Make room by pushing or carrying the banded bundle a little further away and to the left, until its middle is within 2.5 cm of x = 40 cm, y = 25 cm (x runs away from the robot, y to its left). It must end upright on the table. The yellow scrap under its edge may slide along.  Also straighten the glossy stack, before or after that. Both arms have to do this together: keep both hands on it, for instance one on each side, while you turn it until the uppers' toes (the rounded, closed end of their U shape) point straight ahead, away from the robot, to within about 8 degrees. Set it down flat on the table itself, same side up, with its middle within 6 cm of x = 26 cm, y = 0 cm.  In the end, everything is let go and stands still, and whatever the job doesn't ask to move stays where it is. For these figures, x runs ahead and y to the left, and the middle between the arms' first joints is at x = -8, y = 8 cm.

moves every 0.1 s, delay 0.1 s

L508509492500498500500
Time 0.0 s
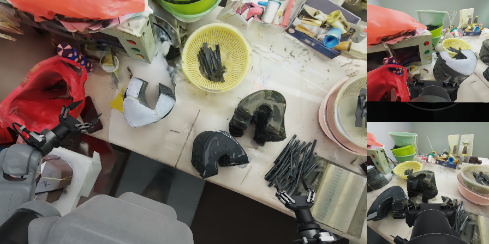C586 R596706219496558582600503502090e525688111 L414707282550556565579500439090e363665144

L517518483500496500500
L523520478499496499500
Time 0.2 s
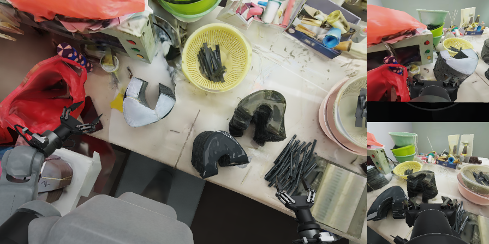C586 R596706219496558582600503502090e525688111 L415709281548556567581501441090e366664142

L523520478499496499500e505480482
L523521478500496499500e500477485
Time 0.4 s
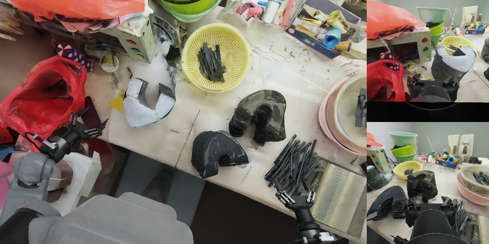C586 R596706219496558582600503502090e525688111 L419713277546556569583501444090e369662137

L524522476499497498500
L523522479499495498500
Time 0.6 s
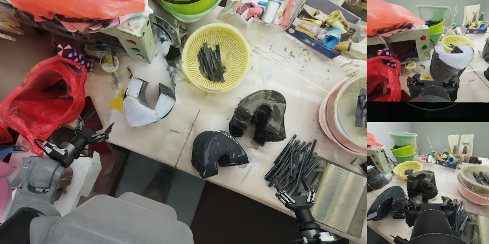C586 R596706219496558582600503502090e525688111 L423717273544556570584501446090e370658134

L522523480499495499500e501490494
L522524481499495499500e492490500
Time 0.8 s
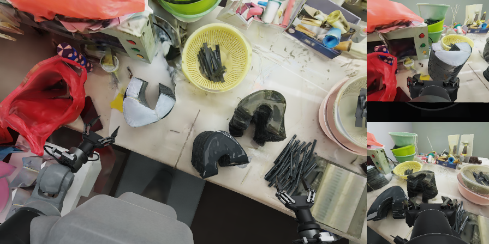C586 R596706219496558582600503502090e525688111 L427721270541555572587500450090e372657132

L523527482498496499500
L524528485499495499500
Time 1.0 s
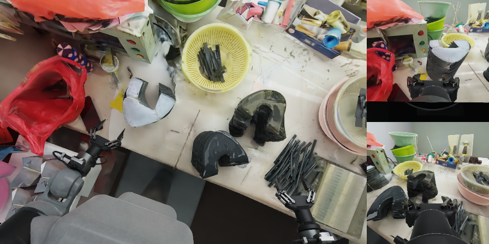C586 R596706219496558582600503502090e525688111 L431726266539555574588500453090e372656132

L523526489500494499500e502512505
L524528493499494498500e497517512
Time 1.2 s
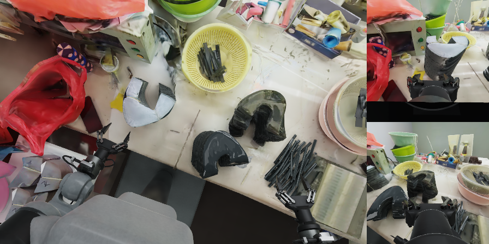C586 R596706219496558582600503502090e525688111 L435731264535555575590500457090e374658131

L524529496499495499500
L521527499499495499500
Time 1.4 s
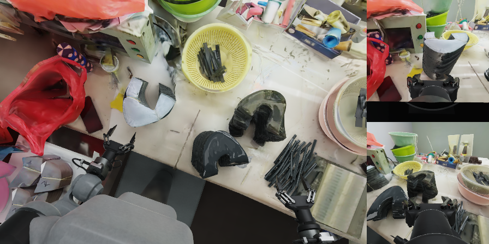C586 R596706219496558582600503502090e525688111 L440737264533555577592499461090e374661133

L514518499499497499500e496515514
L511514500500498500500e487513518
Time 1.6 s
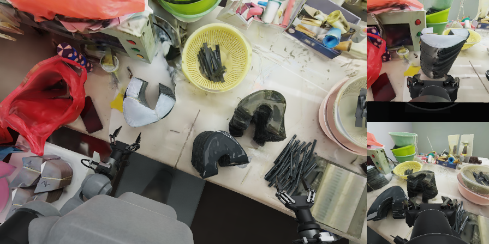C586 R596706219496558582600503502090e525688111 L443742264530556578594498465090e376665135

L512514500500498500500
L512514499
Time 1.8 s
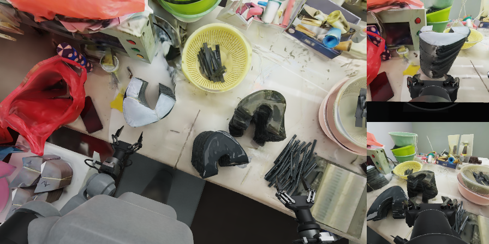C586 R596706219496558582600503502090e525688111 L445744264529555578594499466090e375668138

L508511500500498500500e495511513
L506509501500498500500e490510516
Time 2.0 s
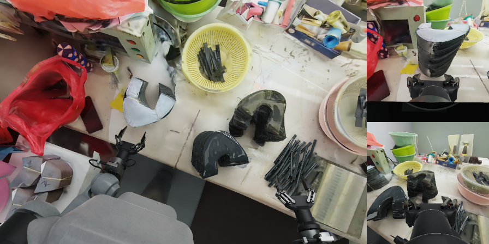C586 R596706219496558582600503502090e525688111 L447747264528555579595498468090e375670139

L508508500500499500500
L506506500
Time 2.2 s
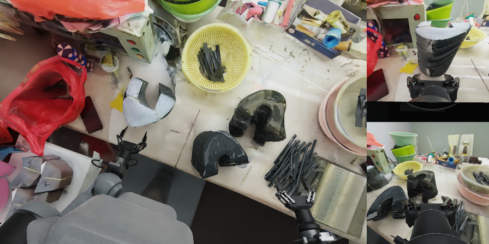C586 R596706219496558582600503502090e525688111 L448748264526555579595499469090e374672142

L505506499e493506511
L503505500500499500500e490506514
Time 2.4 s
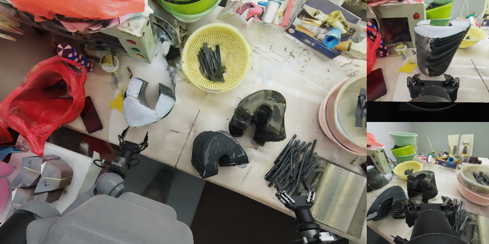C586 R596706219496558582600503502090e525688111 L449749264526555579595498470090e374673143

L504505500
L505505500500499499500
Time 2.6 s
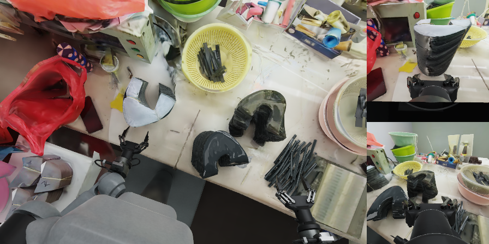C586 R596706219496558582600503502090e525688111 L449750264525555579596499470090e372674145

L502503500
L502502499e496502505
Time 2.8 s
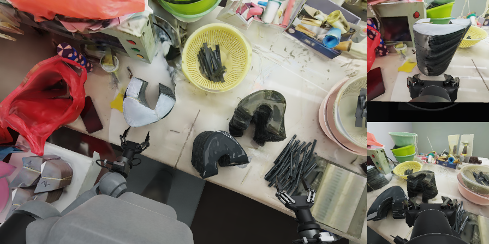C586 R596706219496558582600503502090e525688111 L450751264525555580596498471090e373675146

Le495501506
hold
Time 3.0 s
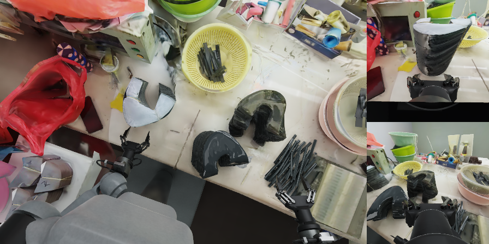C586 R596706219496558582600503502090e525688111 L450751264525555580596498472090e372675147

hold
hold
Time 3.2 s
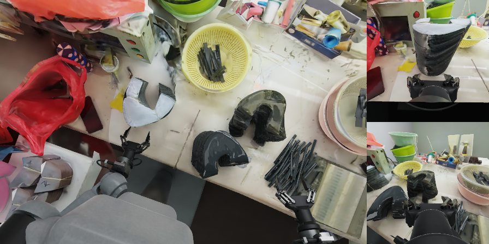C586 R596706219496558582600503502090e525688111 L450751264525555580596498471090e372676147

hold
L504500512
L508500524500499500500
L509498531
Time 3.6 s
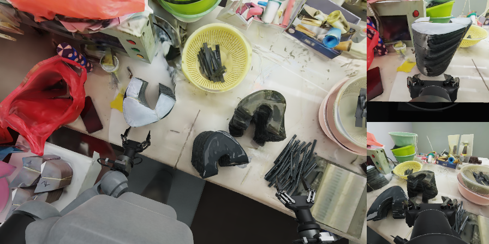C586 R596706219496558582600503502090e525688111 L451752267525556579596498471090e373678149

L509499530501498500500e508522523
L506499531e504520527
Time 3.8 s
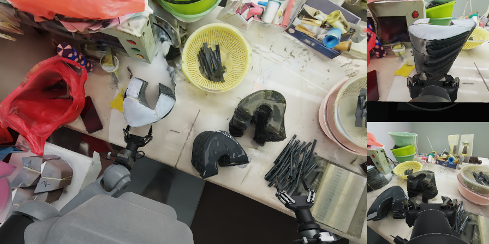C586 R596706219496558582600503502090e525688111 L453752273524555580596498473090e375682153

L506499531
L503497521
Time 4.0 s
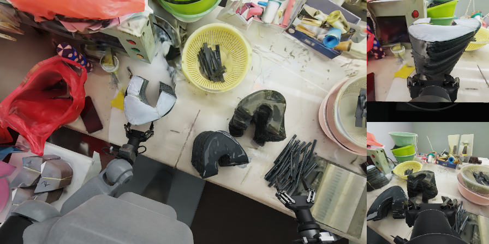C586 R596706219496558582600503502090e525688111 L454752278523556580596498473090e376686157

L501496520
L501497521e499509519
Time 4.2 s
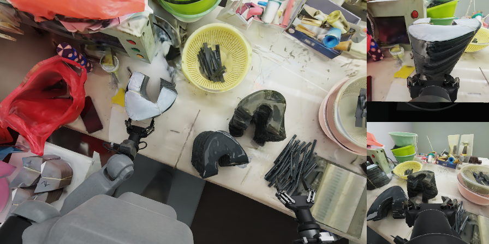C586 R596706219496558582600503502090e525688111 L455752282523556580596498473090e377688161

L501496524e498510523
L499496516
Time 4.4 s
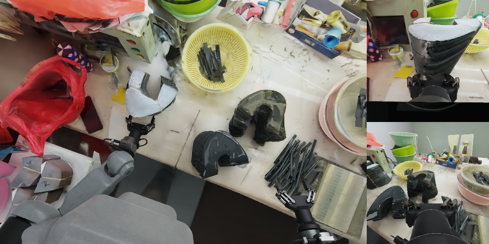C586 R596706219496558582600503502090e525688111 L455752286524556579596498473090e377689164

L500496513
L500496513
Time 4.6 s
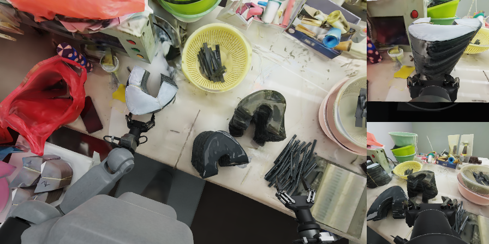C586 R596706219496558582600503502090e525688111 L455752288523556580596498473090e376691166

L500496515
L500496513e496503514
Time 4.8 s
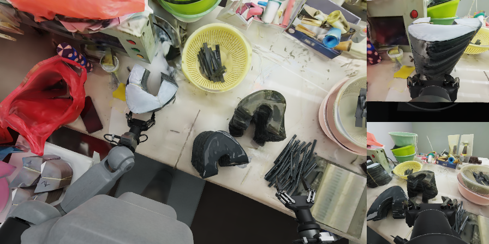C586 R596706219496558582600503502090e525688111 L455752289523556580596498473090e377691168

L499496512e495503514
L499495511
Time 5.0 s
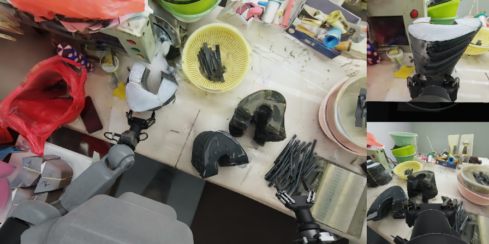C586 R596706219496558582600503502090e525688111 L455752291523556579596498473090e376692170

L500495510
L500495511
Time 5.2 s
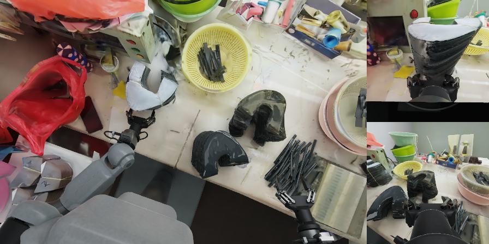C586 R596706219496558582600503502090e525688111 L455753292523556579596498473090e376692171

L500495510
L499495508
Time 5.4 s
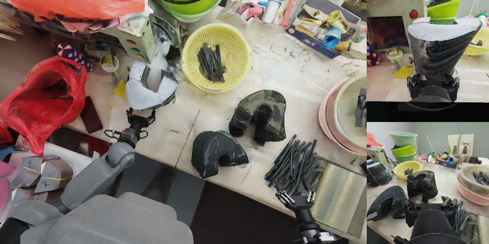C586 R596706219496558582600503502090e525688111 L455753293523556579596498473090e376693172

L499495506e497500506
L499495505e497500505
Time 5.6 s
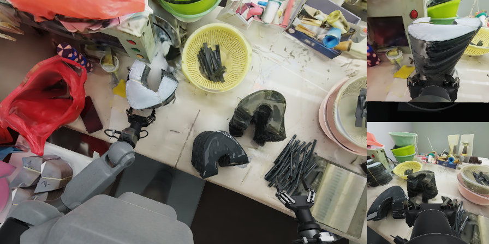C586 R596706219496558582600503502090e525688111 L455753294523556579596498473090e376693172

L499495505
L499495505
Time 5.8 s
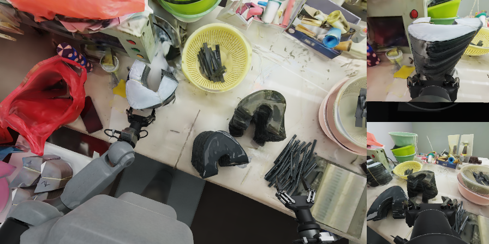C586 R596706219496558582600503502090e525688111 L455753294523556579596498473090e375693173

L499495505
L499495505
L499495504
L499496504
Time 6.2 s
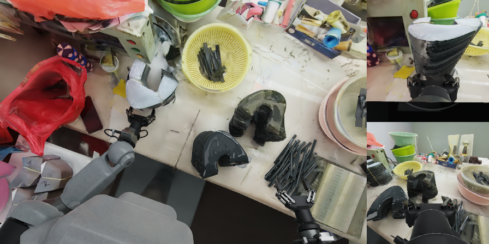C586 R596706219496558582600503502090e525688111 L455752294523556580596498473090e375693173

L500497503
L500497503
L500497502
L500497502
L500497502
R495505498501496501500 L498497487502505498500
R490509496502492501500 L496497472503510497500
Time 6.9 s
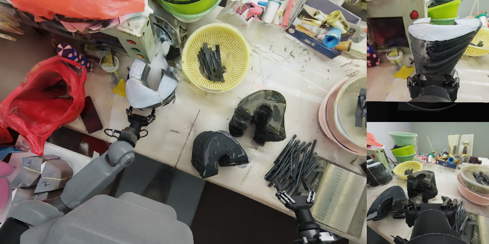C586 R595706219495557582600503503090e525688111 L455751294525554580596498472090e373692173

R490511495501492501500e510483481 L495501466502511498500
R490512495501491502500e514478477 L497507461501512498500
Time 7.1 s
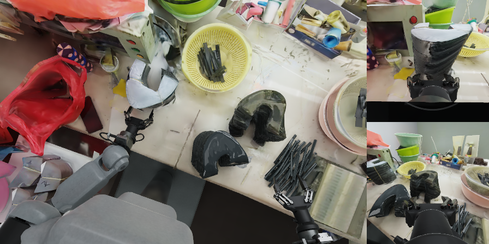C586 R593707218490555583600504509090e526687109 L455749289532550580594497465090e367687172

R488516492500489502500 L498507458501514497500
R490513494501491501500 L498509461500512498500
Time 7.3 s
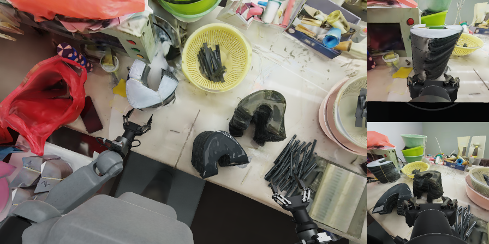C586 R591710217484554582599504516090e528683106 L455749283540547579590495457090e360681170

R490512495502491501500e515481485 L503508463500512498500e482479493
R488513495502490502500e520476481 L509507460501514497500e485481495
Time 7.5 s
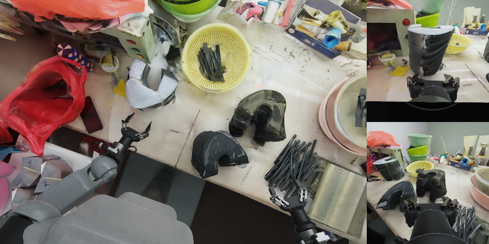C586 R588712217478552582597504523090e530681104 L455749276548545576586494449090e355676170

R491515492499492502500 L505510466500510499500
R491513495500492501500 L510511467500510499500
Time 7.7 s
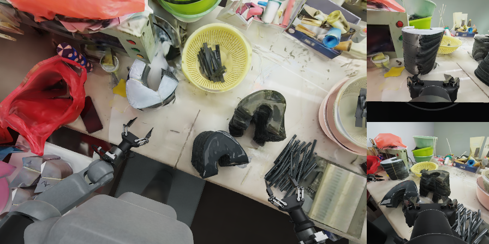C586 R586714215472551581595505529090e534677101 L457748270555541572581494441090e352673169

R488512497502490501500e521482492 L518508464501513498500
R490510498502491502500e524477489 L514511467500512499500
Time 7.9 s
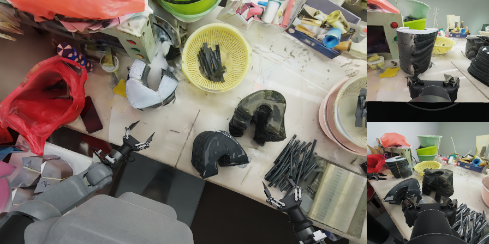C586 R584716214467550580593505535090e537675100 L461748265562538569576494435090e351671170

R491514495499491501500 L517510469500511498500
R490514497500491501500 L522509468501512498500
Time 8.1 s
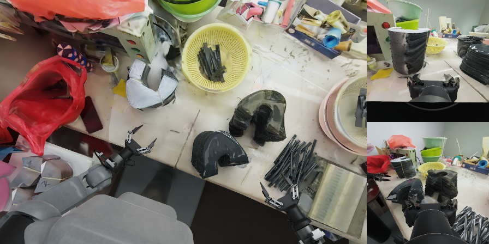C586 R582718214461549578591506541090e541672099 L464749259568536564570494429090e350670171

R490512499502491501500e523484499 L521509469500511498500
R491511501502491501500e528480498 L521509471500511498500
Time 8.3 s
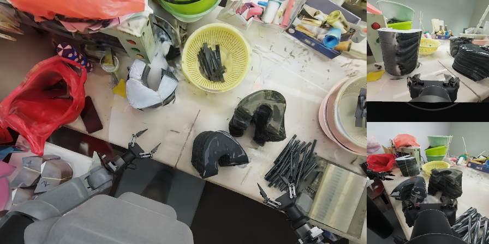C586 R579721213456547576588506547090e545670099 L469749254574533559564494423090e350671172

R490515498500490501500 L524508469501513498500
R491513500501491501500 L523508471501512498500
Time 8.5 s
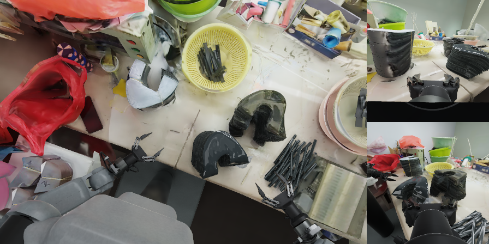C586 R577723213451546574585505553090e550667099 L474749248579531553557494418090e350672173

R492512503501491502500e528487508 L522508471501511498500e508509498
R491513505502491502500e534482509 L524508470502512498500e510510498
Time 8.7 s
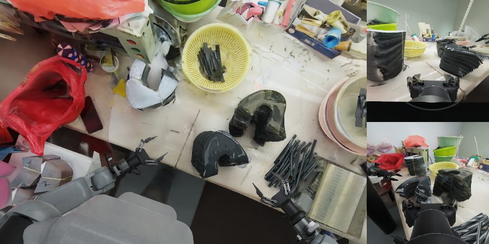C586 R575725213446544571581506558090e554666101 L479749243584528547550495413090e351674174

R491515502500491500500 L523508471501511498500
R491515502500491501500 L523508472501511498500
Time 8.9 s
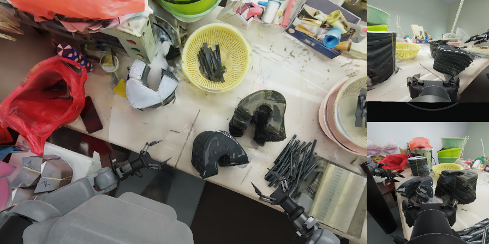C586 R573728214441543568577505563090e560663103 L485750238588525540542496409090e353676174

R492512505502490501500e528492518 L524507470501512498500
R494511507502491501500e531487517 L521507473501511498500
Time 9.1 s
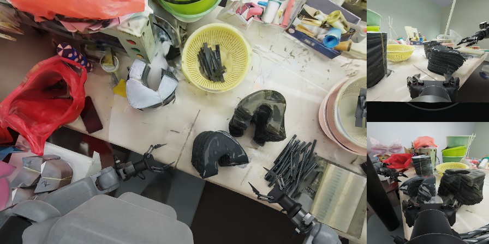C586 R571731214436541565573505568090e564663106 L490750233592522533534498406090e355678176

R497509502500494500500 L512506482500506499500
R497506502500496500500 L510506484499505500500
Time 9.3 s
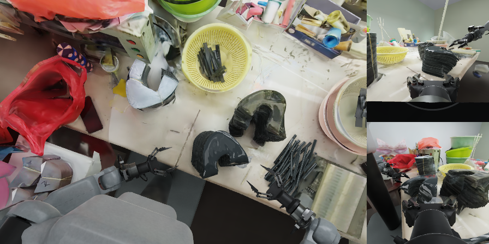C586 R570733215432540562569505572090e569661109 L494750229594520528528499404090e356680177

R495506502501496500500e518488511 L512506482499506499500
R496505503501496500500e522484512 L512505483500505499500
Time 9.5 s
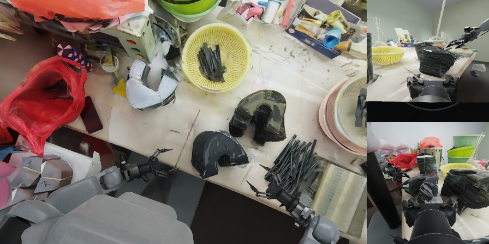C586 R569734216431539560567504574090e571660110 L496750227595519524525499403090e357681177

R497507499499495500500 L508506485500504500500
R498505501500496500500 L507505486499504500500
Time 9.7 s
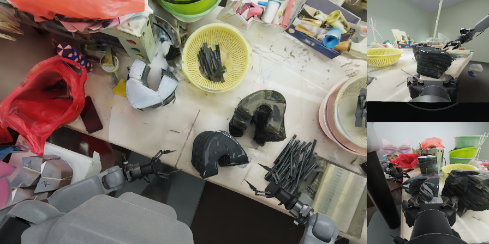C586 R568735216429539558565504576090e575658112 L498750225596517522522500402090e358682178

R499503503e511493509 L505505488499504500500
R500502502e513489507 L505505489499503500500
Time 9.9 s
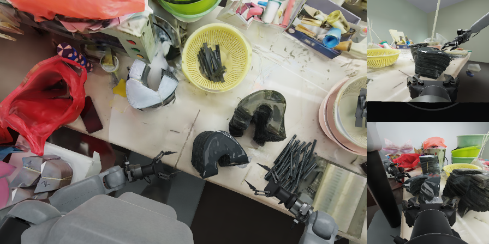C586 R568736216428539557563504577090e576657114 L499750223597517519519501402090e359683179

R499503499499498500500 L504505490e504502495
R499503499 L504505490498502501500
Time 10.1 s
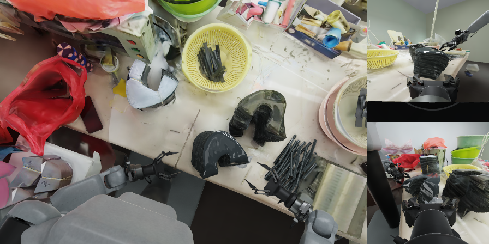C586 R567736216427539557563504578090e578655115 L500750222597516518518501402090e359684179

R499501501501498500500 L502505491498502501500
R499501501e508495507 L502505492499502500500
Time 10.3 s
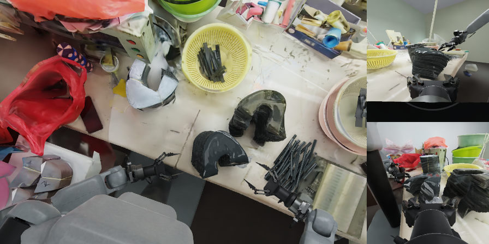C586 R567737216426539556562504579090e579655116 L501750221597516517517501401090e360684178

Re509493506 L502505492
L501505492
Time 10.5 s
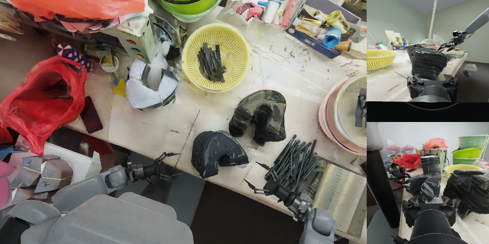C586 R567737217426538556561504579090e580655117 L501750221598515516516501401090e360684179

L500504493
L500504493
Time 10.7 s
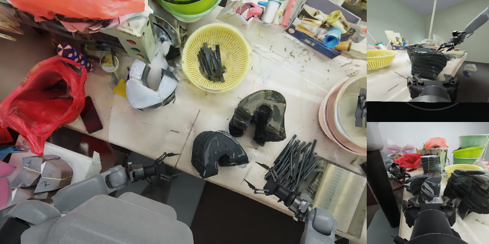C586 R567737216426538555561504579090e581654117 L502751221598515516516501401090e360684179

L500504493
L500504493
L500504495
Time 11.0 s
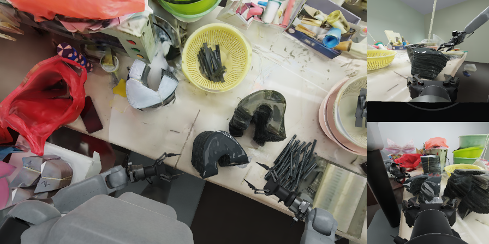C586 R567737216426538555561504579090e581654117 L502751220598516515515501401090e360684179

L500503497
L500501498
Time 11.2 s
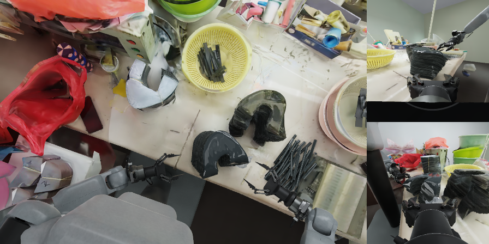C586 R567737216426538555561504579090e581654117 L502751220598516515515500401090e360684178

hold
hold
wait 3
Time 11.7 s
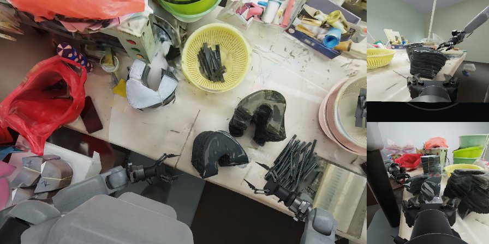C586 R567737216426538555561504579090e581654117 L502752220598516515515500401090e360684178

hold
hold
R492505505 L508501499500500500460
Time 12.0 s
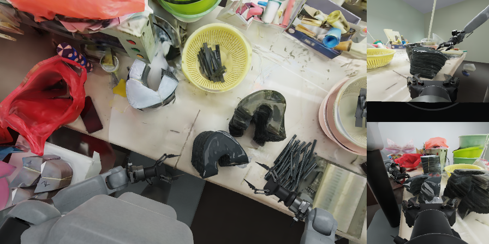C586 R567737216426538555561504579090e581654117 L502752219598516515515500401090e361685178

R485509511 L515502499500500500460
R479509514 L519502499500500500460
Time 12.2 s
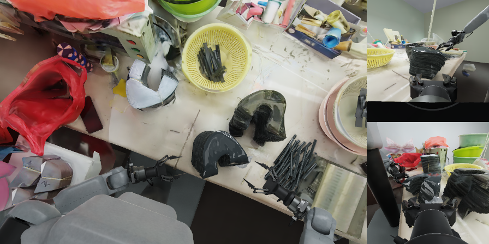C586 R566738218426539555561504579090e581654118 L504752219598516515515500401069e362685178

R479509515 L518503500501500500460
R480508514 L517502500501500500460
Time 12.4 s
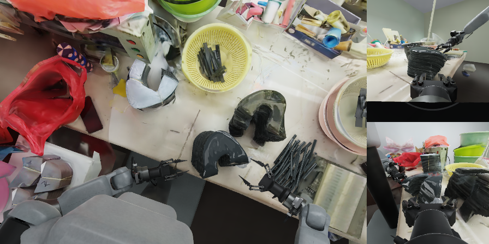C586 R562741220426539555561504579090e580656118 L508752218598516515515500401041e365687177

R483507512 L513503501500500501466
R486505510 L510502501500500500482
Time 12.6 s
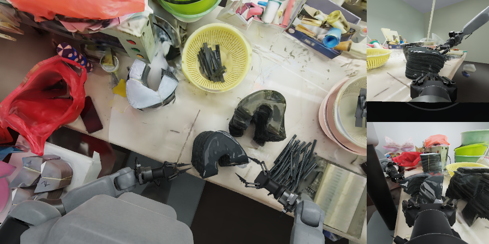C586 R558742222426539555561504579090e579658119 L511752218598516515515500401010e367689177

R492503507e491513499 L506501501
R493502506e491513499 L505502501
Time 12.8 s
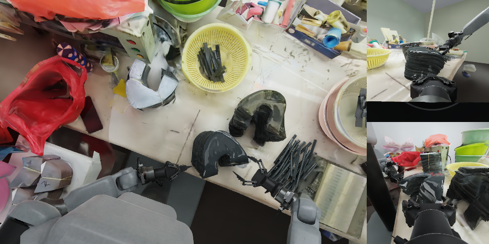C586 R556744224426539555561504579090e578660119 L513752218598516515515499401000e368690177

R493501507 L505502501
R493502506 L506502501
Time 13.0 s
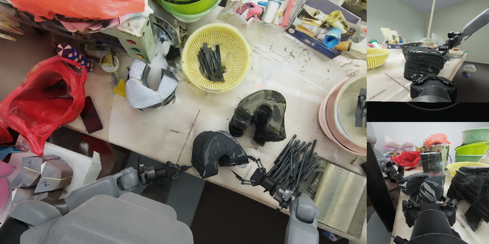C586 R555744225426539555561504579090e577662119 L514752218598516515515499401000e369690177

R494502505 L504502501
R495502504 L504501501
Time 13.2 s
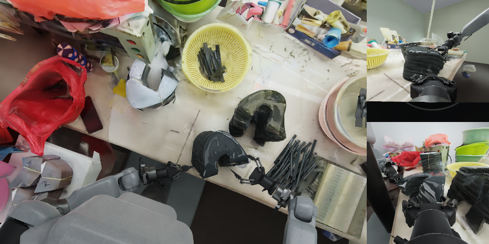C586 R554744226426539555561504579090e576663119 L515753218598516515515499401000e370691177

R495502504 L503502501
R495502504e493508499 L504501502
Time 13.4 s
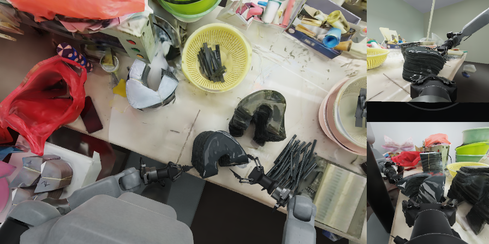C586 R553745226426539555561504579090e576664119 L516753217598516514515499401000e371691177

R494501504e492509499 L503502502
R496500504 L503501502
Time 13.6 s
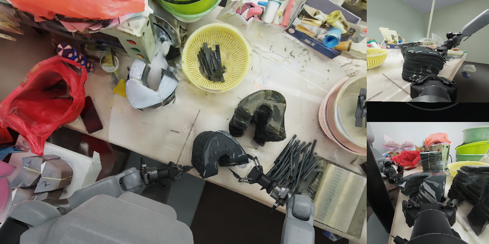C586 R552746227426539555561504579090e575665119 L516753217598516514515499401000e371691177

R498499502 L501501502
L500501502
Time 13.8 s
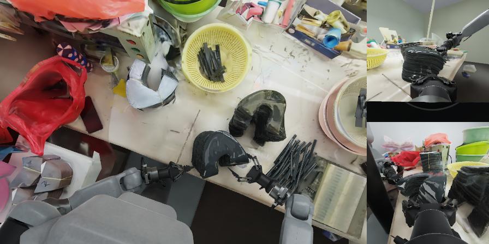C586 R552746227426538555561504579090e574666119 L517753217598516514515499401000e371692177

L500501502
L500501502
L500501502
L500501502
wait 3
R500500500500501500493 L501501502
R500500500500501500493 L502501502
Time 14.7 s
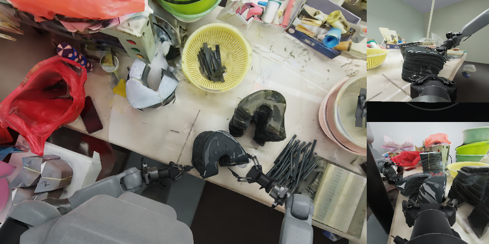C586 R552745227426538555561504579089e574666119 L517753217598516514515500401000e372692177

R499501500500500500486 L501500502
R500501500500500500486
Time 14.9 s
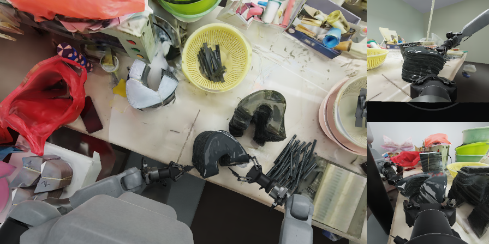C586 R552745227426538556562504579083e574666119 L517753218598516514515500401000e372692177

R499501500500500500486
R498501498499500501486
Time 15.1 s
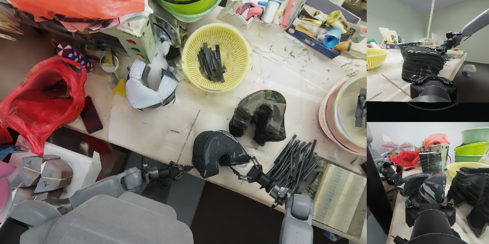C586 R552745228427538556562503578074e574666119 L517753218598516514515500401000e372692177

R497501497499499501486
R496501497499499500486
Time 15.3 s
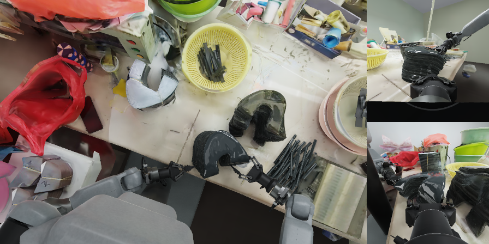C586 R553745228427538557562503578068e574666119 L517753218598516514515500401000e372692177

R496502497499499500486
R496502496500499500487
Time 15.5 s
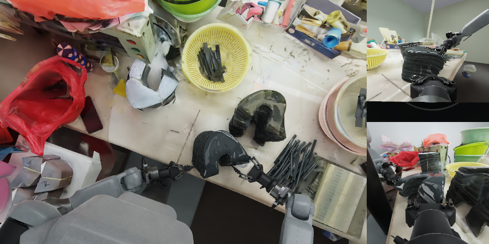C586 R553745228427538557562504578065e574666119 L517753218598516514515500401000e372692177

R496502496500499501493
R496502496499499501493
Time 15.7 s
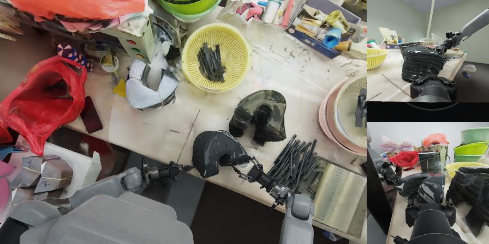C586 R553745228427538557562503578065e574666119 L517753218598516514515500401000e372692177

R496502497499499501493
R495502497
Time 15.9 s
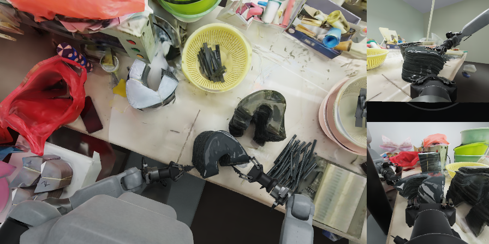C586 R553745228427538557562504578065e574666119 L517753218598516514515500401000e372692177

R495502496
R495502496
R491497498500500500490 L498499504
R487493499500502500490 L496497506
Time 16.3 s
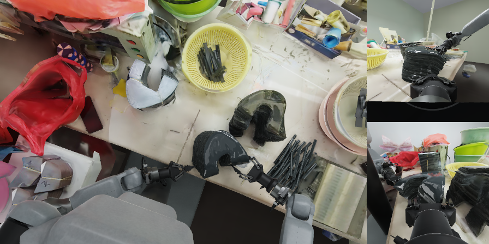C586 R553745228427539557563504578065e574666119 L517753218598516514515500401000e372692177

R482492500500504501490 L490496512500499501500
R479493500500506501490 L486496516
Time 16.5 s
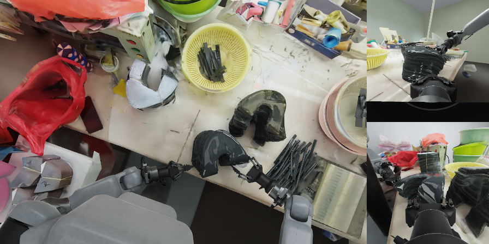C586 R552744229429539559565503576064e573665116 L516753219597517515515500401000e371692178

R477496500500507501490 L484497517500498500500
R477498499500508502490 L485497516
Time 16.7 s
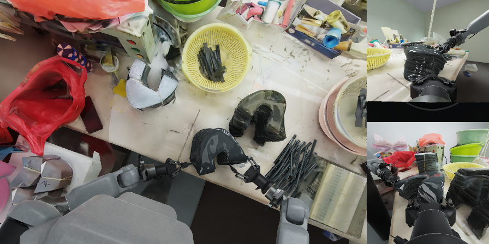C586 R549743230433539563569503572064e571663113 L513753222597517516516500401000e369691179

R477499499500508502490 L485497516500498499500
R476499500500507502490 L485497516
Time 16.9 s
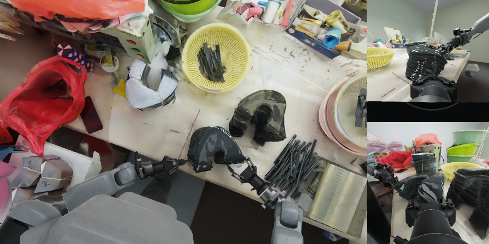C586 R546743231437539567574503567063e568663109 L510752226597517517517500402000e367690179

R476499500500507502490 L486498515500499500500
R476498501500507502490e474504483 L486498515500499500500
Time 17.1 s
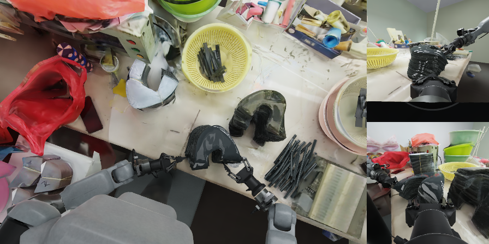C586 R543743232441539571578503563063e564663106 L507752229597517518519500402000e365689180

R476498501501508501490e472504483 L487497516500499499500
R475497502501508501490 L487497516501499499500
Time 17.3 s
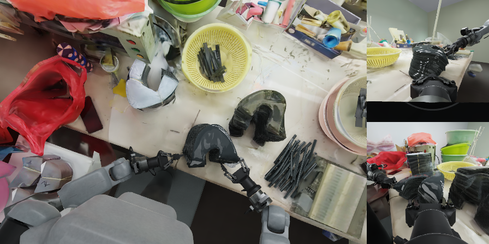C586 R541743232446540574582503558063e559663103 L504752232597517519520500402000e364688182

R475498501500507502490 L487499515501499500500e496497500
R475497502501507502490 L487499515500499500500e496497499
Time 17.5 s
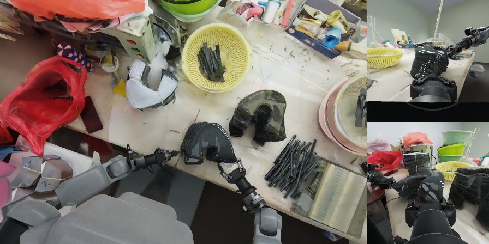C586 R538743233451540578585503552063e555664100 L501752236596517521521501402000e363687182

R474498502501508502490 L487499515
R474498503500508502490 L488499514500499500500
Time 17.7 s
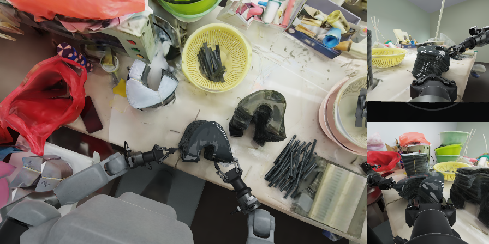C586 R535743234456539581588502547062e550664097 L498752240596517522522500402000e362687182

R474497503500507502490 L488500514500499500500
R475496504501507502490 L489500512
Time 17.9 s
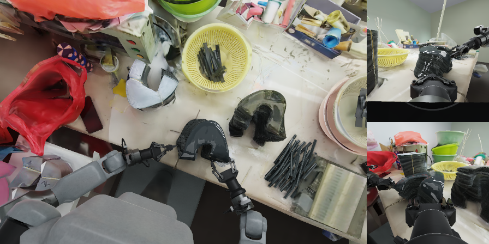C586 R532743235462540583591503541062e545665095 L496752243596517523523500403000e361686184

R480496502501504502490e478504495 L493500507500500500500
R482497502501503502490 L495500505
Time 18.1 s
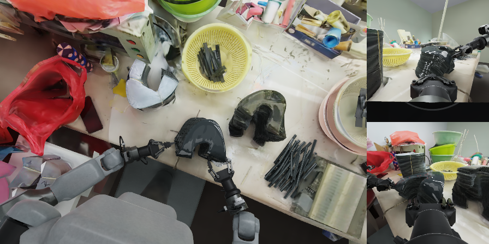C586 R529743235466540585593503536062e540665094 L494752246596516524524501403000e360686184

R483497503501503502490 L495499504499500500500
R483497503501503502490 L495499505
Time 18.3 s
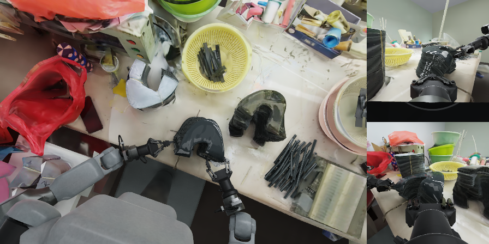C586 R527743236468539586594503534061e537666093 L492752248595517525525500403000e360686185

R485497503501503501490 L496499503
R486499502 L498500501500500500500
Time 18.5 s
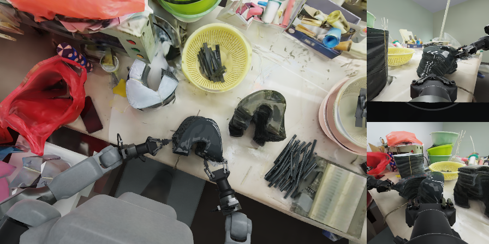C586 R526743236471539587595503531061e534666092 L491752250595517525525500403000e359685186

R488500502500501502490 L498501500
R489501502500501502490 L499501499
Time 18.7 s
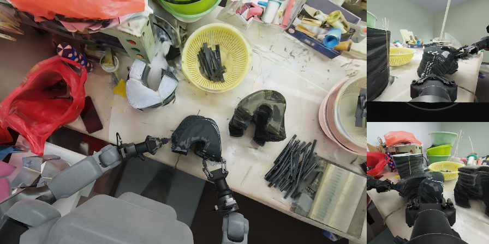C586 R525743237472539588596503529061e532666092 L491752251595517526526501403000e359685186

R488502502 L499502499
R488502502501501501490 L498502499
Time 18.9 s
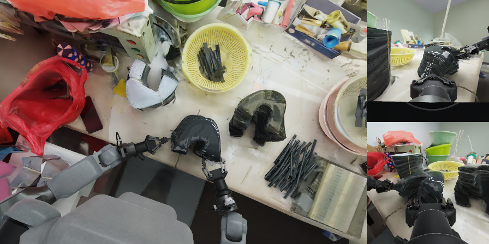C586 R524744237473539588596504528061e531667092 L490752251595517526526501404000e359685186

R489502502e487504501 L499502498
R490501501 L500502497
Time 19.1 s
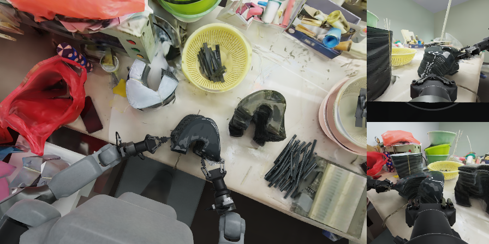C586 R524744237475539589596503526061e530667092 L490752252595517526527501404000e359685186

R491499501 L500501495
R491499501 L500501495
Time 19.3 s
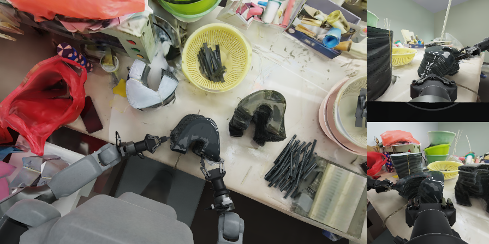C586 R523745237475539589597504526061e528668092 L490752252595517526527501404000e359685186

R491499501 L501501495
R492498501 L501501494
R492498500 L501501494
R492498501 L501501494
R492499501 L501501494
R492498501500499501529 L498501494
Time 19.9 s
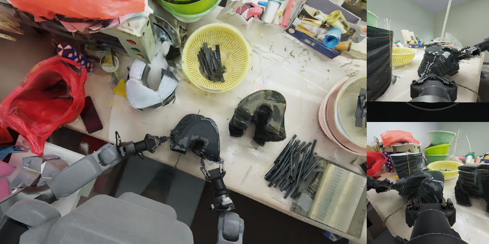C586 R523745237475539589597503526061e528668092 L489752253595517526527501404000e359685186

R491498500500499501529 L496500493
R494496498501499501521 L490499491
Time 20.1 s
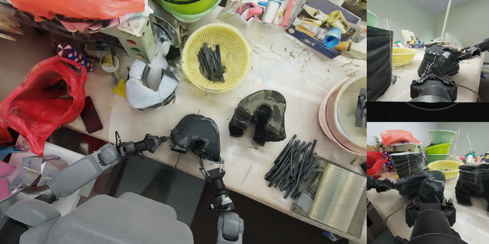C586 R522745237475539588596504526075e528668092 L489752252595517526527501404000e359685186

R499496495501499500506 L486498490
R505491483 L480493490
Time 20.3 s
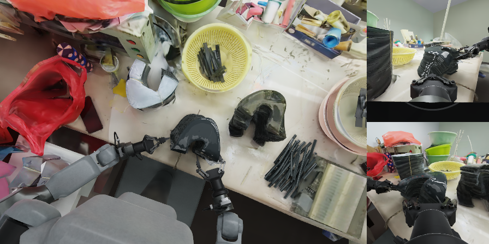C586 R521744237474538589596504527088e527667091 L487752251595517526526500403000e357684186

R510485474 L475487491
R509488474 L478488492
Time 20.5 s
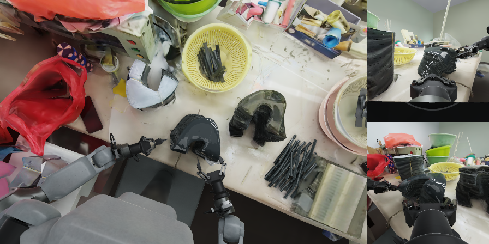C586 R523741233474538589596504527088e528664090 L483751249595517525526500403000e354681185

R509487474e497474486 L479487492
R510483472e496471486 L477485491
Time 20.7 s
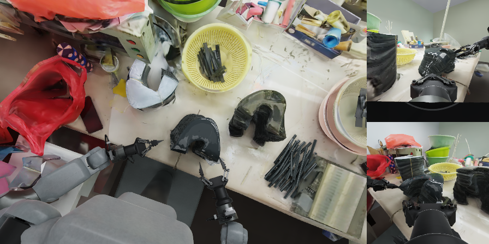C586 R525739228473538589596504527088e528658087 L478749248595517525526500403000e350676185

R512484473 L476486491e485479491
R509488478 L481488492e489483491
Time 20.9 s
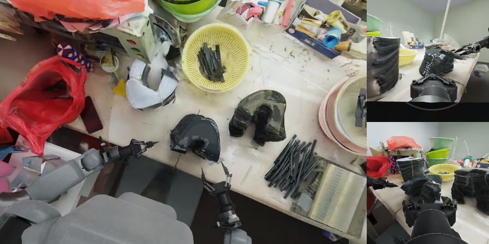C586 R527735223473538589596504527088e527653084 L473746246595517525526500403000e347672184

R507491482 L484490493
R505492486 L486491494
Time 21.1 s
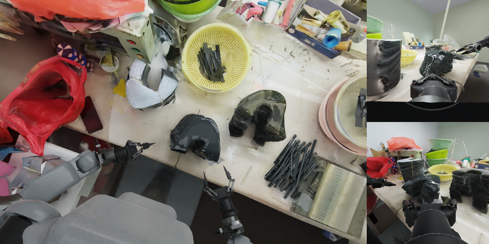C586 R529733219474538589596504527088e527648082 L470744245595517525526500403000e345669182

R504493488 L489492495
R503494491 L491493496
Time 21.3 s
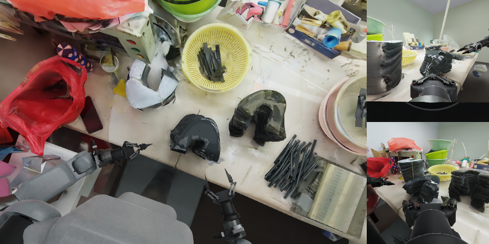C586 R530731217474538589596504527088e527646081 L467743244595517525526500403000e343666183

R503495492 L493494497
R502496494 L494495497e499496492
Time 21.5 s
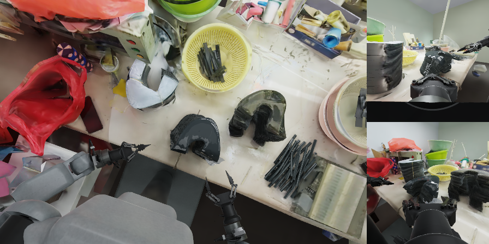C586 R530730215474538589596504527088e527644080 L465742243595517525526500403000e342665182

R502497495 L495495497e500497491
R502497496 L496496497
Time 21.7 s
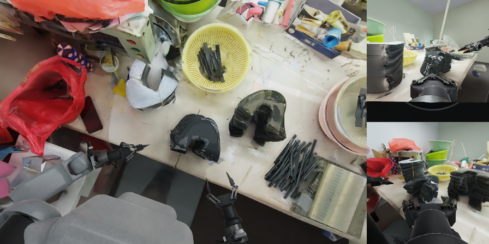C586 R531729214474538589596504527088e527642080 L464741243595517525526500403000e342664181

R502496496 L496496497
R501496496 L496496497
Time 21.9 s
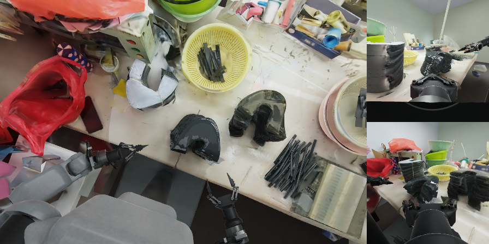C586 R531729213474538589596504527088e527641080 L463741243595517526526500403000e341663180

R501497496 L497496497
R500498498 L499497498e501499494
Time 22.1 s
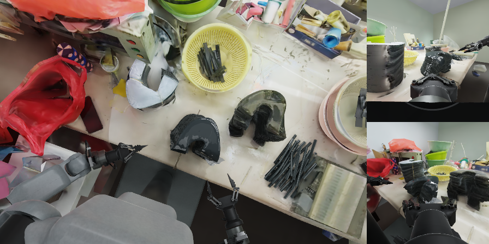C586 R532728212474538588596504527088e527640080 L462741242595517525526500403000e341662180

L499497499e501500495
L500498499
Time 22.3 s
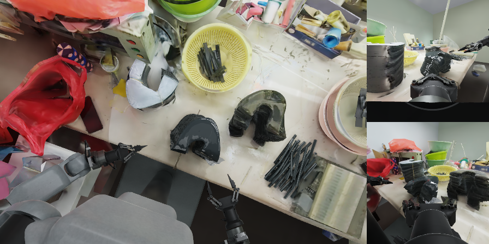C586 R532728212474538588596504527088e526640079 L462740242595517525526500403000e341662179

L500498498
L501498498
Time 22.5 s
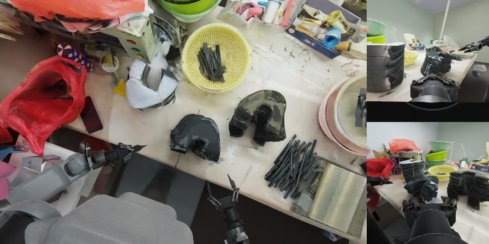C586 R532728212474538588596504527088e526640079 L462740242595517526526500403000e341662179

L501498498
L501498498
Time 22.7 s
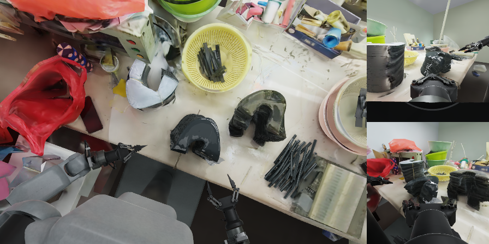C586 R532728212474538588596504527088e527640079 L462740242595517526526500403000e341662179

L500498498
L500498498
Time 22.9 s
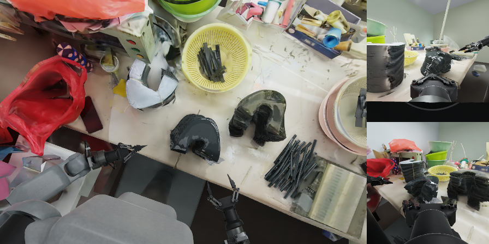C586 R532728212473538588596504527088e527640079 L462740242595517525526500403000e341662179

hold
hold
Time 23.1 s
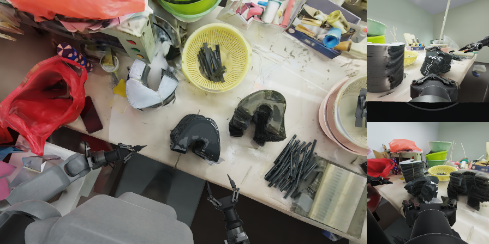C586 R532728212473538588596504527088e527640079 L462740242595517525526500403000e341662179

hold
hold
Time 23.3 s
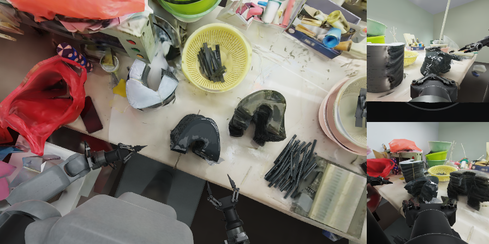C586 R532728212473538588596504527088e527640079 L462740242595517525526500403000e341662179

hold
hold
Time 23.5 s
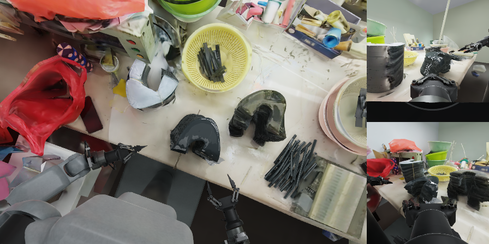C586 R532728212473538588596504527088e527640079 L462740242595517525525500403000e341662179

done
